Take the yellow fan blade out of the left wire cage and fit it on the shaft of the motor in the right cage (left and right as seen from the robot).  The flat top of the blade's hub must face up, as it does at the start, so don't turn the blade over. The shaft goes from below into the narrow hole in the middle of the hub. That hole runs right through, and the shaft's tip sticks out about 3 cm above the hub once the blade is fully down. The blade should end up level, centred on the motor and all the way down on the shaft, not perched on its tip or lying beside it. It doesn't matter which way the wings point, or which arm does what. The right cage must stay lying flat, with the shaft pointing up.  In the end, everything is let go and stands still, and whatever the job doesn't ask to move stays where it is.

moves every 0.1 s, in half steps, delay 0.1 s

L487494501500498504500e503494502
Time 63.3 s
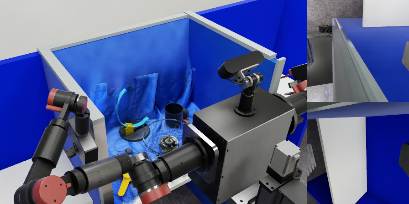C536 R649702556454563562469423555071e718700548 L441707445484596522449473582070e436647362

R497496501 L446476506500492514500e510476506
R497494501 L399450510496482528500e521452516
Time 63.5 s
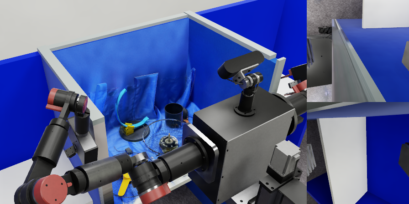C536 R649702556454563562469423555071e718700548 L438706445481596521448472581070e436645362

R497496501 L358420512494476543500e528428534
L335388514489476555500e535414553
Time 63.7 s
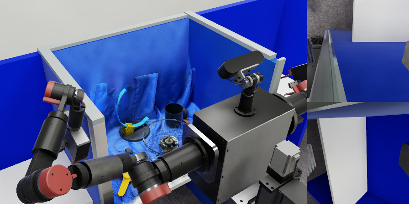C536 R649702556454563562469423555071e718700548 L426699446468593518446466577070e439639364

L329352524484476566500e541402578
L342324544482480574500e543402608
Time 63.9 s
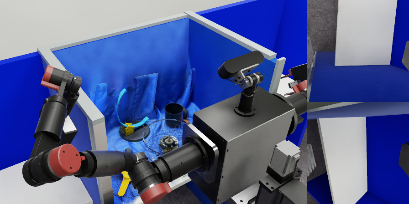C536 R649702556454563562469423555071e718700548 L407685448447584510447457574070e443630371

L372306575478488576500e543414634
L413300615475496577500e543430660
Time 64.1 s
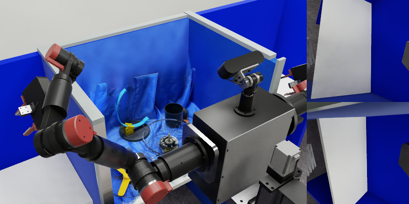C536 R649702556454563562469423555071e718700548 L391665454425566501455449573070e448620383

L459316654476504572500e542454676
L503346682475510565500e542480680
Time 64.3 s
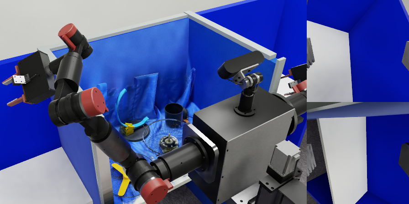C536 R649702556454563562469423555071e718700548 L383644467410542495470445578070e453613400

L536386693479512555500e542504673
L559428684483514546500e540522653
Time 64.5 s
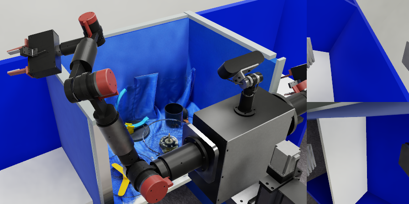C536 R649702556454563562469423555071e718700548 L385628487402520496486446583070e458612419

L566460658487516535500e535532624
L557482619491512522500e526530590
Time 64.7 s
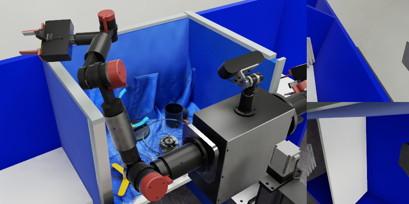C536 R649702556454563562469423555071e718700548 L391621505400504501499450587070e462614434

L536496570494506513500e516522553
L513502527e504510519
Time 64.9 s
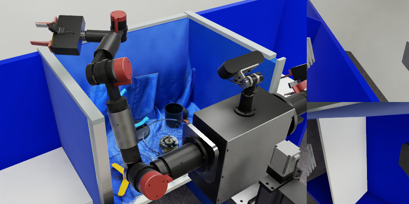C536 R649702556454563562469423555071e718700548 L397620516400497505506453588070e465616442

L501500503
hold
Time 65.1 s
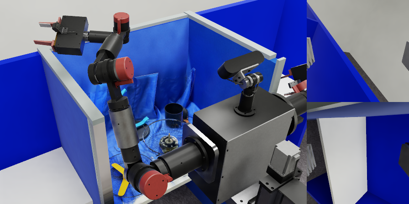C536 R649702556454563562469423555071e718700548 L398621518400496506507454588070e465618444

hold
hold
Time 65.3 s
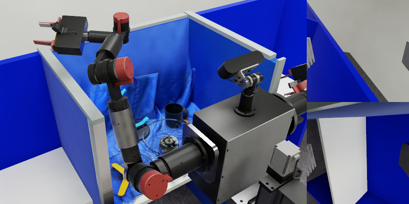C536 R649702556454563562469423555071e718700548 L398620518400496506507454588070e465618444

hold
L502504511499504502500e501502503
L513522546495514508500e505506515
L530550590487526518500e511514531
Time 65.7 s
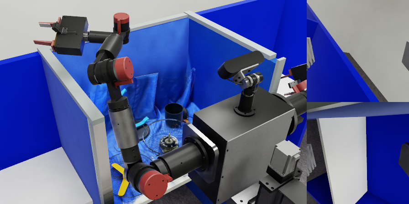C536 R649702556454563562469423555071e718700548 L398621520400494508510454589070e465618445

L553590629479542522500e517524544
L579638652473556521500e521530553
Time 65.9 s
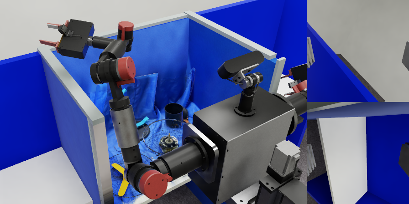C536 R649702556454563562469423555071e718700548 L402628531403488520524461589070e467620448

L606694657463564514500e527538562
L631752640453572503500e532546565
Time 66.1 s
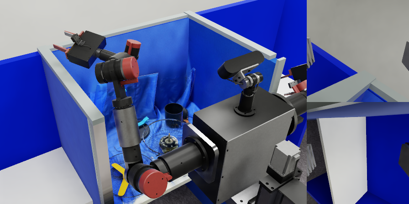C536 R649702556454563562469423555071e718700548 L412644548411485543545473585070e469623454

L648800596444574491500e534550562
L587682538467540493500e520532536
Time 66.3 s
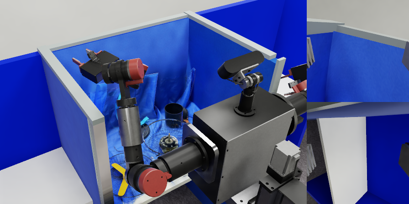C536 R649702556454563562469423555071e718700548 L426673562426495567567487573070e472627460

L594704498460538489500e521536537
L636804454438552475500e532548546
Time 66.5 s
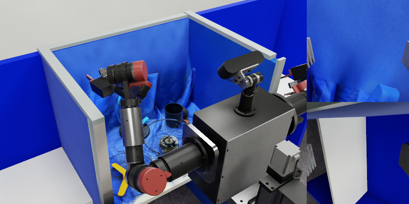C536 R649702556454563562469423555071e718700548 L436695564438508578578494563070e475632465

L593712455452532482500e522536533
L580688418452526482500e523532527
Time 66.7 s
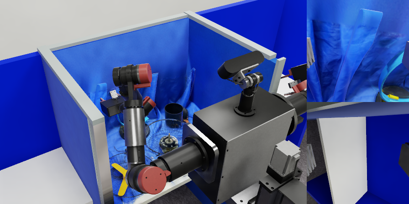C536 R649702556454563562469423555071e718700548 L450725559453531583587499549070e478636469

L603750352434532473500e532546535
L568666389454520483500e520534525
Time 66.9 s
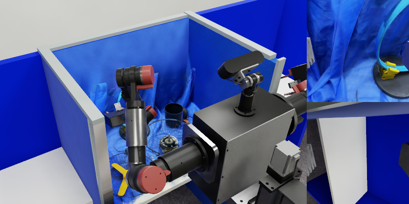C536 R649702556454563562469423555071e718700548 L458746548465550579591500541070e480639472

L549624385459514486500e517526518
L558644338447514483500e525534521
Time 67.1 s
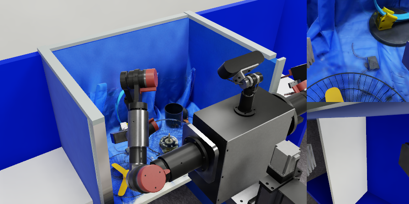C536 R649702556454563562469423555071e718700548 L465762536473564572594501535070e483644475

L551624338449510484500e523532519
L525564405470506491500e512518510
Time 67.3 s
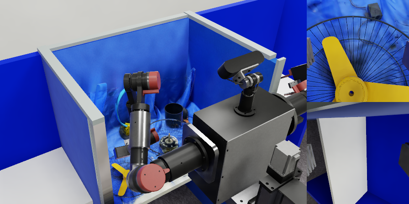C536 R649702556454563562469423555071e718700548 L471778518481579558595501530070e485647477

L508522465489502498500e504508505
L503504495
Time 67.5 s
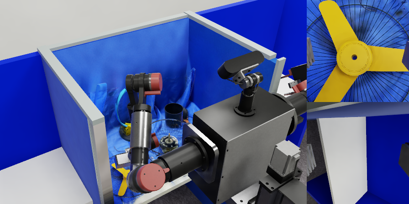C536 R649702556454563562469423555071e718700548 L472782510484584551596501529070e486648478

hold
hold
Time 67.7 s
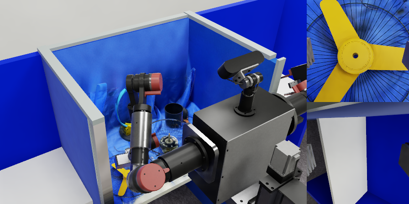C536 R649702556454563562469423555071e718700548 L473783510483584551596501529070e487648478

hold
L500520504e489520507
L495562511e477564521
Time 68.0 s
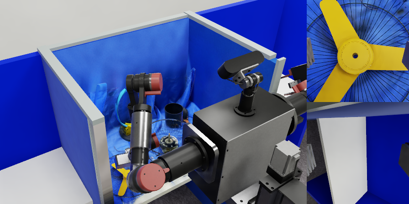C536 R649702556454563562469423555071e718700548 L473783510483584551596501529070e486650478

L492596509e475598529
L493584500e482584522
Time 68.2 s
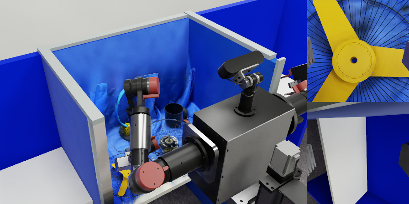C536 R649702556454563562469423555071e718700548 L472791512483584552596501529070e484656481

L498540496e493540507
L501508498
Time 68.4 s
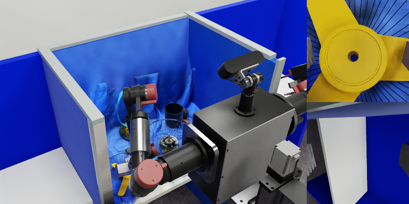C536 R649702556454563562469423555071e718700548 L472799511484585551596501529070e482664482

hold
hold
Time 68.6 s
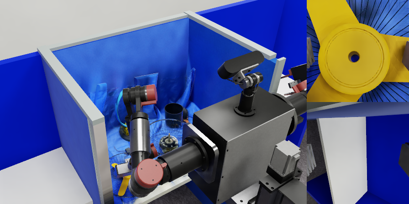C536 R649702556454563562469423555071e718700548 L471799511484584551596501529070e482665483

hold
hold
L500500500500500500460
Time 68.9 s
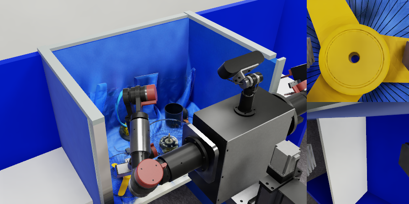C536 R649702556454563562469423555071e718700548 L471799511484584551596501529070e482665483

L500500500500500500460
L500500500500500500460
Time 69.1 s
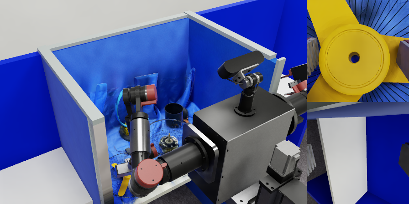C536 R649702556454563562469423555071e718700548 L471799511484584551596501529055e482665483

L500500500500500500460
L500500500500500500460
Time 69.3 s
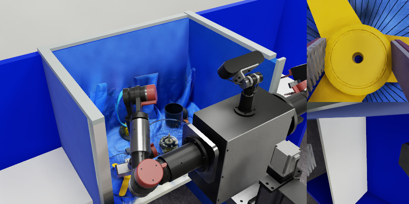C536 R649702556454563562469423555071e718700548 L471799511484584551596501529047e482665483

L500500500500500500460
L500500500500500500460
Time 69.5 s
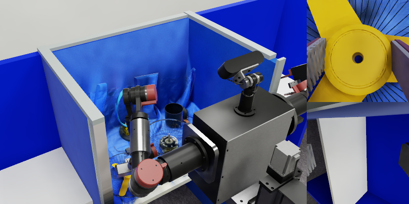C536 R649702556454563562469423555071e718700548 L471799511484584551596501529047e482665483

L500482500
L500462500
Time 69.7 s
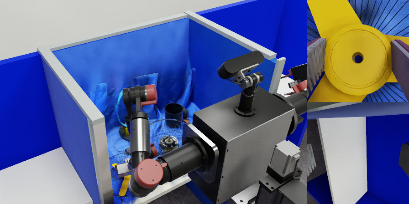C536 R649702556454563562469423555071e718700548 L471798511484584551596501529047e483664482

L501432506500506500490
L505412508500512500490e494410468
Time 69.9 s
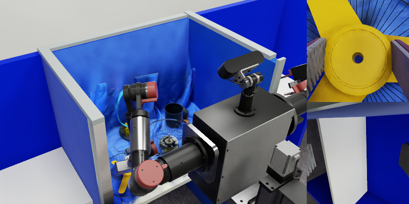C536 R649702556454563562469423555071e718700548 L471793512484584551596501528047e483658481

L515406521502524501490e491406459
L526412530503534499490
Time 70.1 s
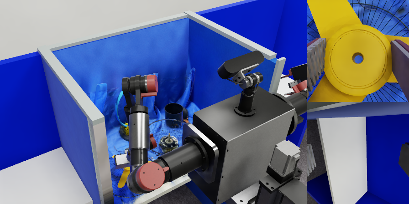C536 R649702556454563562469423555071e718700548 L472784513487584552598501522047e482649477

L535414539503536499490
L540416542502536501490
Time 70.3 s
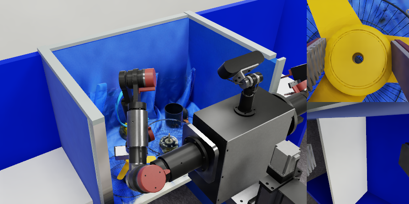C536 R649702556454563562469423555071e718700548 L476775516494584554600501509047e481640472

L542422543500536500490
L542424546500536500490
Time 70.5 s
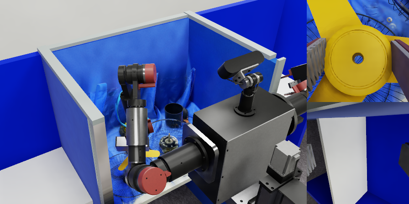C536 R649702556454563562469423555071e718700548 L480766520502584554600501495047e481633467

L523460524500520500490
L505488508
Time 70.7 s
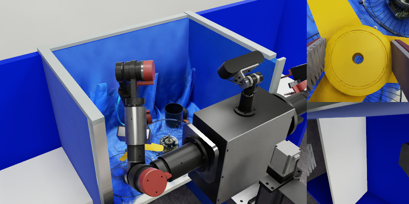C536 R649702556454563562469423555071e718700548 L484759525508584554599501484047e480628463

hold
hold
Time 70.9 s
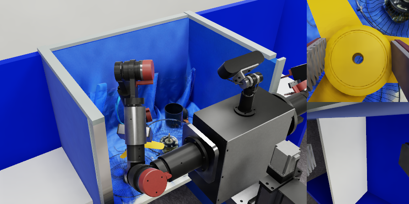C536 R649702556454563562469423555071e718700548 L485758525509584554599501483047e480627463

hold
L502500504e499502502
L508498514504500500490e498504503
L516498527508500498490e496510510
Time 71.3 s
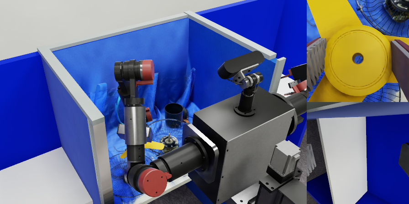C536 R649702556454563562469423555071e718700548 L485758526509584554598501482047e480627463

L522496540511500498490e494516513
L528496549513500499490e493520515
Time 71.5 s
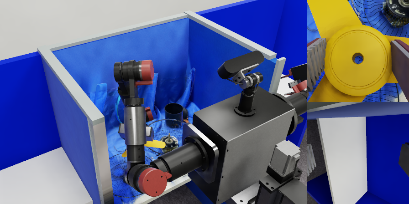C536 R649702556454563562469423555071e718700548 L487758529509582556598501482047e479629464

L531496555515498498490e491524518
L531496555515496498490e490528520
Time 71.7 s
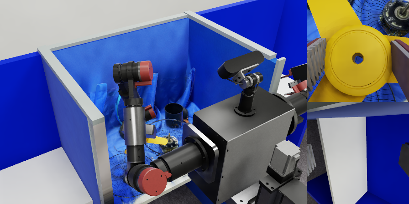C536 R649702556454563562469423555071e718700548 L490758535510579561598502482047e478631465

L532496558514494500490e490530520
L530498554512490500490e489532521
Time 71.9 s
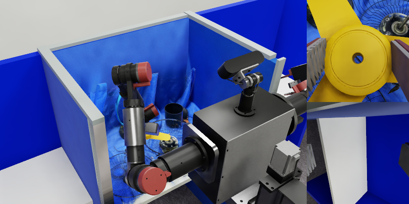C536 R649702556454563562469423555071e718700548 L493757541509575566599503483047e477634468

L528502549509488501490e489536521
L526508540504488500490e489538521
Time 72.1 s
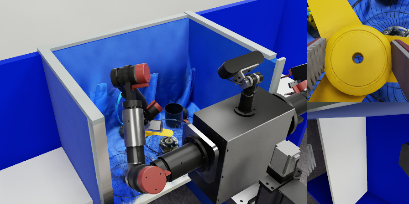C536 R649702556454563562469423555071e718700548 L497757547506572569599504487047e476638470

L526512530500486500490e490538520
L525518521494486501490e492540521
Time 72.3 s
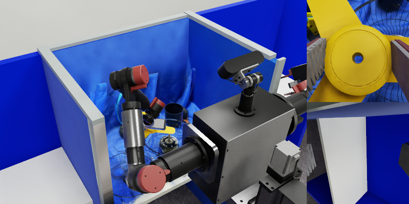C536 R649702556454563562469423555071e718700548 L499758551502571570599505491047e475642472

L524522511492488502490e493538519
L528524501488488500490e494538517
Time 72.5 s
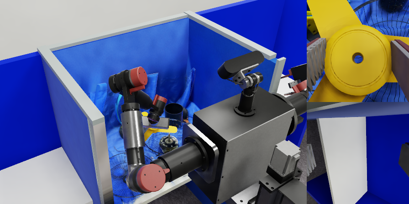C536 R649702556454563562469423555071e718700548 L502759553498573569600506496047e474646474

L530528490485490498490e493536515
L530526486483492497490e494534513
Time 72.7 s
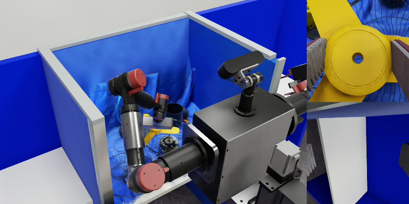C536 R649702556454563562469423555071e718700548 L505762553496576565600506499047e474649476

L531524484483494497490e495530511
L530522483483496497490e498526511
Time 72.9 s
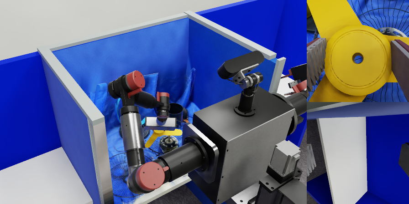C536 R649702556454563562469423555071e718700548 L508764552495580560600506501047e473653477

L527516484486498496490e497522508
L520512487490498496490e497516505
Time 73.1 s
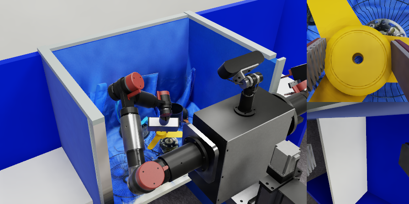C536 R649702556454563562469423555071e718700548 L511767550495583556600505502047e473655478

L513506491494498498490e501510503
L505502496e502502501
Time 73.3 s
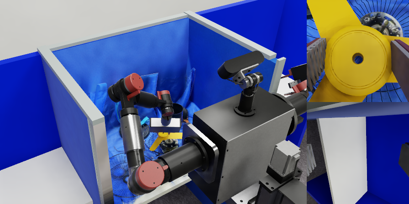C536 R649702556454563562469423555071e718700548 L513768549496585553600504502047e473657479

hold
hold
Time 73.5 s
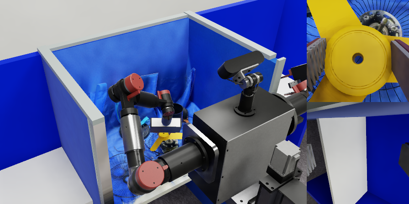C536 R649702556454563562469423555071e718700548 L514768549496585552600504502047e473657479

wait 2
L504504509e502506504
L515512528e514522511
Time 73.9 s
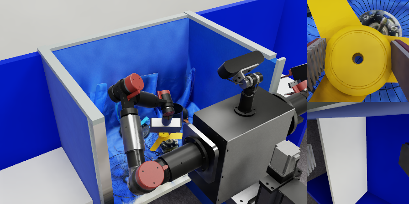C536 R649702556454563562469423555071e718700548 L514768549496585552600503502047e473658479

L528520546e529538518
L533522552e537546521
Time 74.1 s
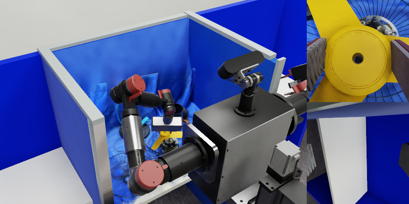C536 R649702556454563562469423555071e718700548 L516769553496585553600503502047e475661480

L532520544e534542517
L523516527e524530511
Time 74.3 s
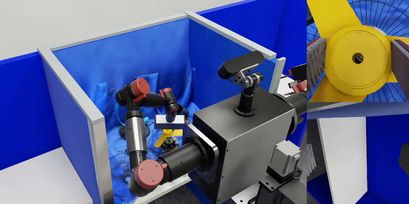C536 R649702556454563562469423555071e718700548 L520771559496585553600503502047e479665482

L510508511e511514505
hold
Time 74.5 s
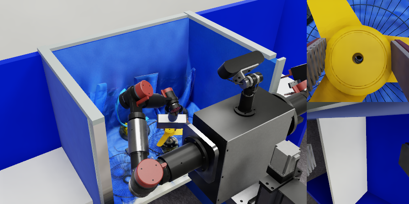C536 R649702556454563562469423555071e718700548 L522772561496585553600503502047e481668483

hold
hold
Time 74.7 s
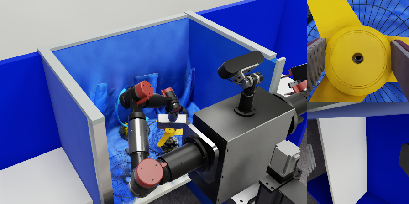C536 R649702556454563562469423555071e718700548 L522773561496585553600503502047e481668484

hold
L502502501
L501502503
hold
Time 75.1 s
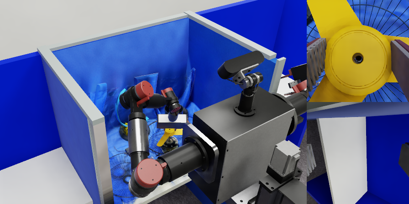C536 R649702556454563562469423555071e718700548 L522773562496585553600503502047e481668484

L500504500
L500504500
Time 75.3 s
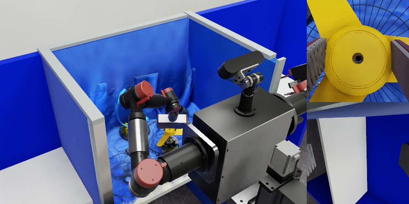C536 R649702556454563562469423555071e718700548 L522773562496585552600503502047e481668484

L500506500e509494501
L499506502e512494500
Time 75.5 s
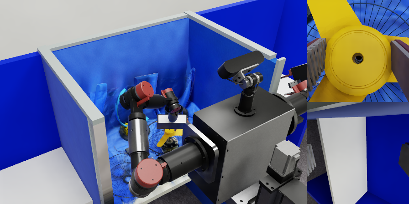C536 R649702556454563562469423555071e718700548 L521774561496585552600504502047e481668484

L502504501
L500504500
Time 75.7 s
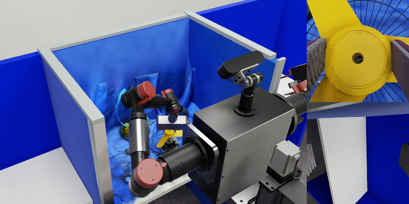C536 R649702556454563562469423555071e718700548 L521775561495585552600504502047e482668484

L500504500
L500504500
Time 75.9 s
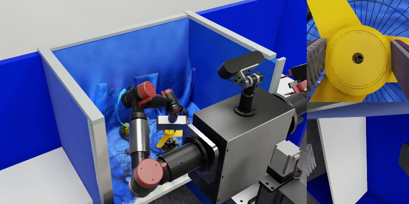C536 R649702556454563562469423555071e718700548 L521775561495585552600504502047e483668484

L500506500
L500506500
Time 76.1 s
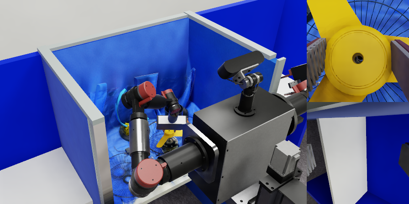C536 R649702556454563562469423555071e718700548 L521775562495585552600504502047e483668484

L500506500
L500504500
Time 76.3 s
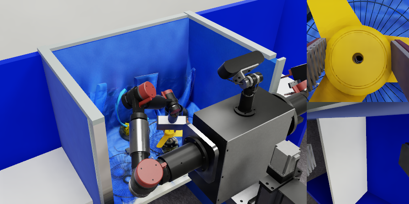C536 R649702556454563562469423555071e718700548 L521775562496585552600503502047e483669484

hold
hold
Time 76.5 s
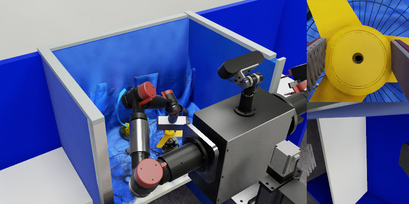C536 R649702556454563562469423555071e718700548 L522775562496585553600503502047e483669484

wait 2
L500510500
L500518500
L500520500
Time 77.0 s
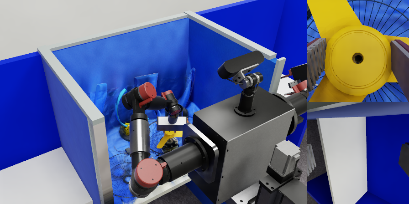C536 R649702556454563562469423555071e718700548 L522777562496585553600503502047e483670484

L500518500
L500516500
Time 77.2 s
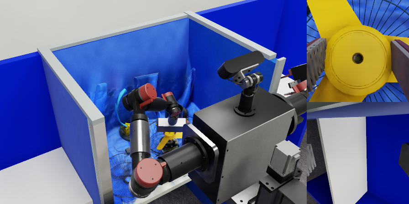C536 R649702556454563562469423555071e718700548 L522779562496585553600503502047e483671484

L503514499
L501510498
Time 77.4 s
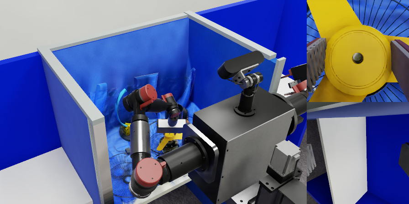C536 R649702556454563562469423555071e718700548 L522780562496585552600503502047e484672485

L500508500
L500510500e493518500
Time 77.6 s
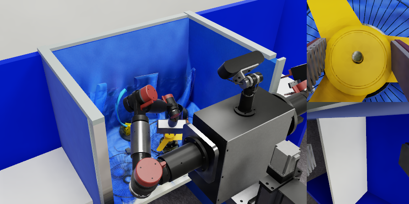C536 R649702556454563562469423555071e718700548 L522781562496585552600503502047e484673485

L500510500e490518501
L500510500
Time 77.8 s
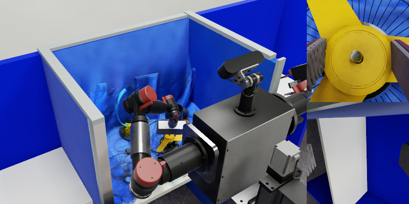C536 R649702556454563562469423555071e718700548 L522783562496585553600504502047e483675485

L500508500
L500506500
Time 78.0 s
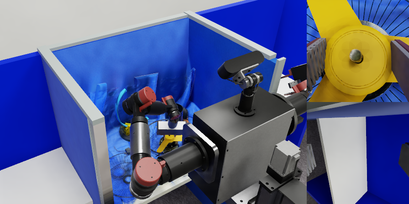C536 R649702556454563562469423555071e718700548 L522783562496585552600503502047e483676485

L500506500
L500506500
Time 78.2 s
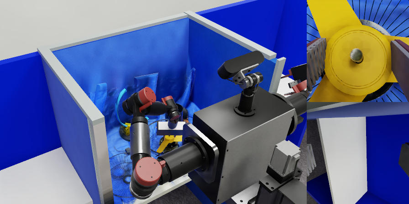C536 R649702556454563562469423555071e718700548 L521784562496585552600503503047e483676485

L500506500
L500506500
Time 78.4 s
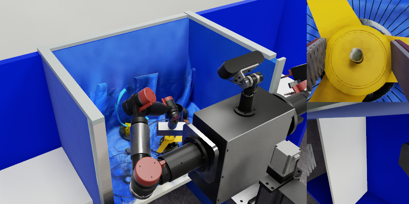C536 R649702556454563562469423555071e718700548 L521785562496585552600503502047e483677485

L500504500
L500504500
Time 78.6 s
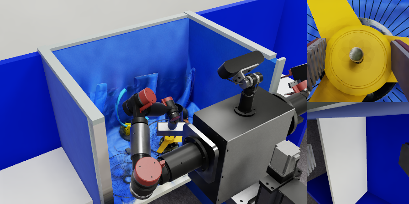C536 R649702556454563562469423555071e718700548 L521785562496585552600503502047e483677485

L500504500e493512500
L500506500e493514500
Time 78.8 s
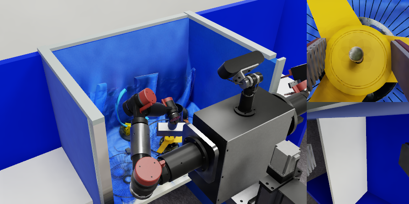C536 R649702556454563562469423555071e718700548 L522786562496585552600503502047e483678485

L500506500
L500504500
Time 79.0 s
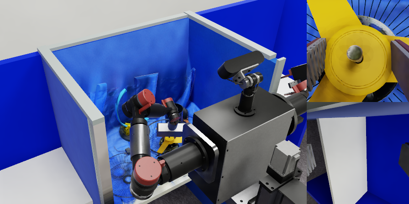C536 R649702556454563562469423555071e718700548 L522786562496585552600503502047e483679485

L500504500
L500504500
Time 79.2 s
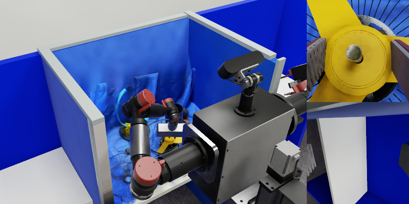C536 R649702556454563562469423555071e718700548 L522787562496585552600503502047e483679485

hold
hold
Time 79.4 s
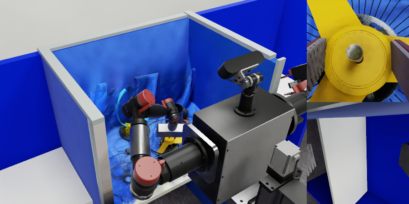C536 R649702556454563562469423555071e718700548 L522787562496585552600503502047e483680485

hold
hold
L500500500500500500523
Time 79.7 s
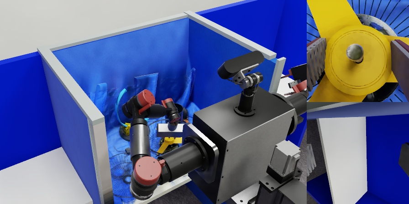C536 R649702556454563562469423555071e718700548 L521787562496585552600503502047e483680485

L500500500500500500523
L500500500500500500519
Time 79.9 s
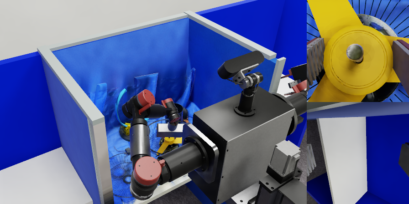C536 R649702556454563562469423555071e718700548 L521787562496585552600503502057e483680485

L500500500500500500507
hold
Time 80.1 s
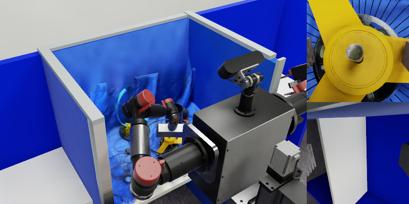C536 R649702556454563562469423555071e718700548 L521787562496585552600503502069e483680485

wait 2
L500480500
L500460500
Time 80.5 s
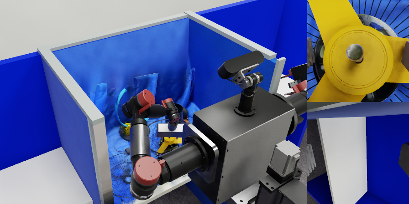C536 R649702556454563562469423555071e718700548 L522787561496585552600503502069e482679485

L500432496
L501412491
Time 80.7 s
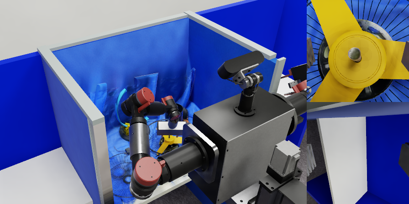C536 R649702556454563562469423555071e718700548 L522782561496585552600503502069e482675485

L501410477
L501414461
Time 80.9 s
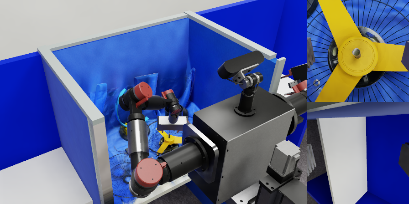C536 R649702556454563562469423555071e718700548 L522772559496585552600503502069e480668483

L499450476e505436484
L498484496e513470494
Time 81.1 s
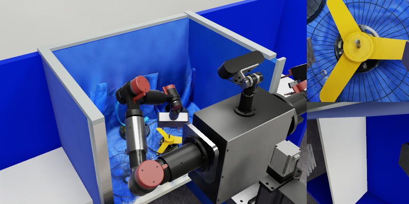C536 R649702556454563562469423555071e718700548 L522765556496585552600504502069e479661481

hold
hold
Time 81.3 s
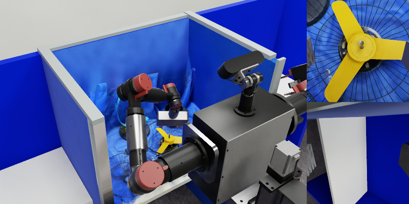C536 R649702556454563562469423555071e718700548 L521763555495585552600504503069e480658481

hold
hold
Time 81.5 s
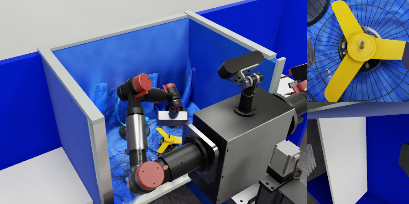C536 R649702556454563562469423555071e718700548 L521763555495585552600504503069e480658481

hold
hold
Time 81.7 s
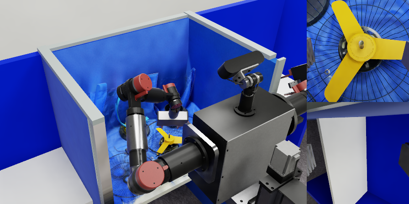C536 R649702556454563562469423555071e718700548 L521763555495585552600504503069e480658481

hold
hold
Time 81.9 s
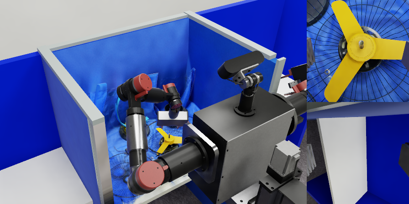C536 R649702556454563562469423555071e718700548 L521763555495585552600504503069e480658481

hold
hold
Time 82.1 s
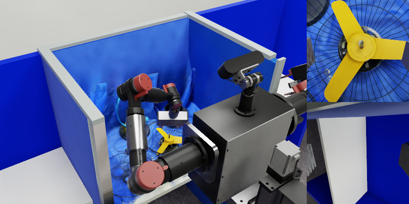C536 R649702556454563562469423555071e718700548 L521763555495585552600504503069e480658481

hold
hold
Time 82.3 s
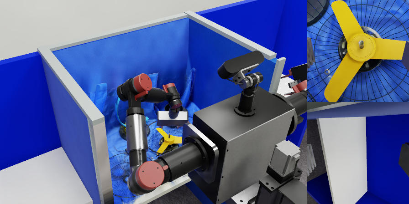C536 R649702556454563562469423555071e718700548 L521763555495585552600504503069e480658481

hold
hold
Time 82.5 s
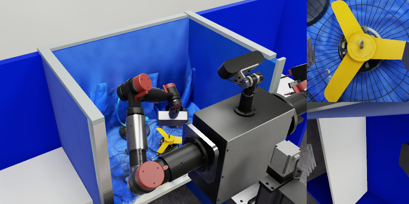C536 R649702556454563562469423555071e718700548 L521763555495585552600504503069e480658481

done
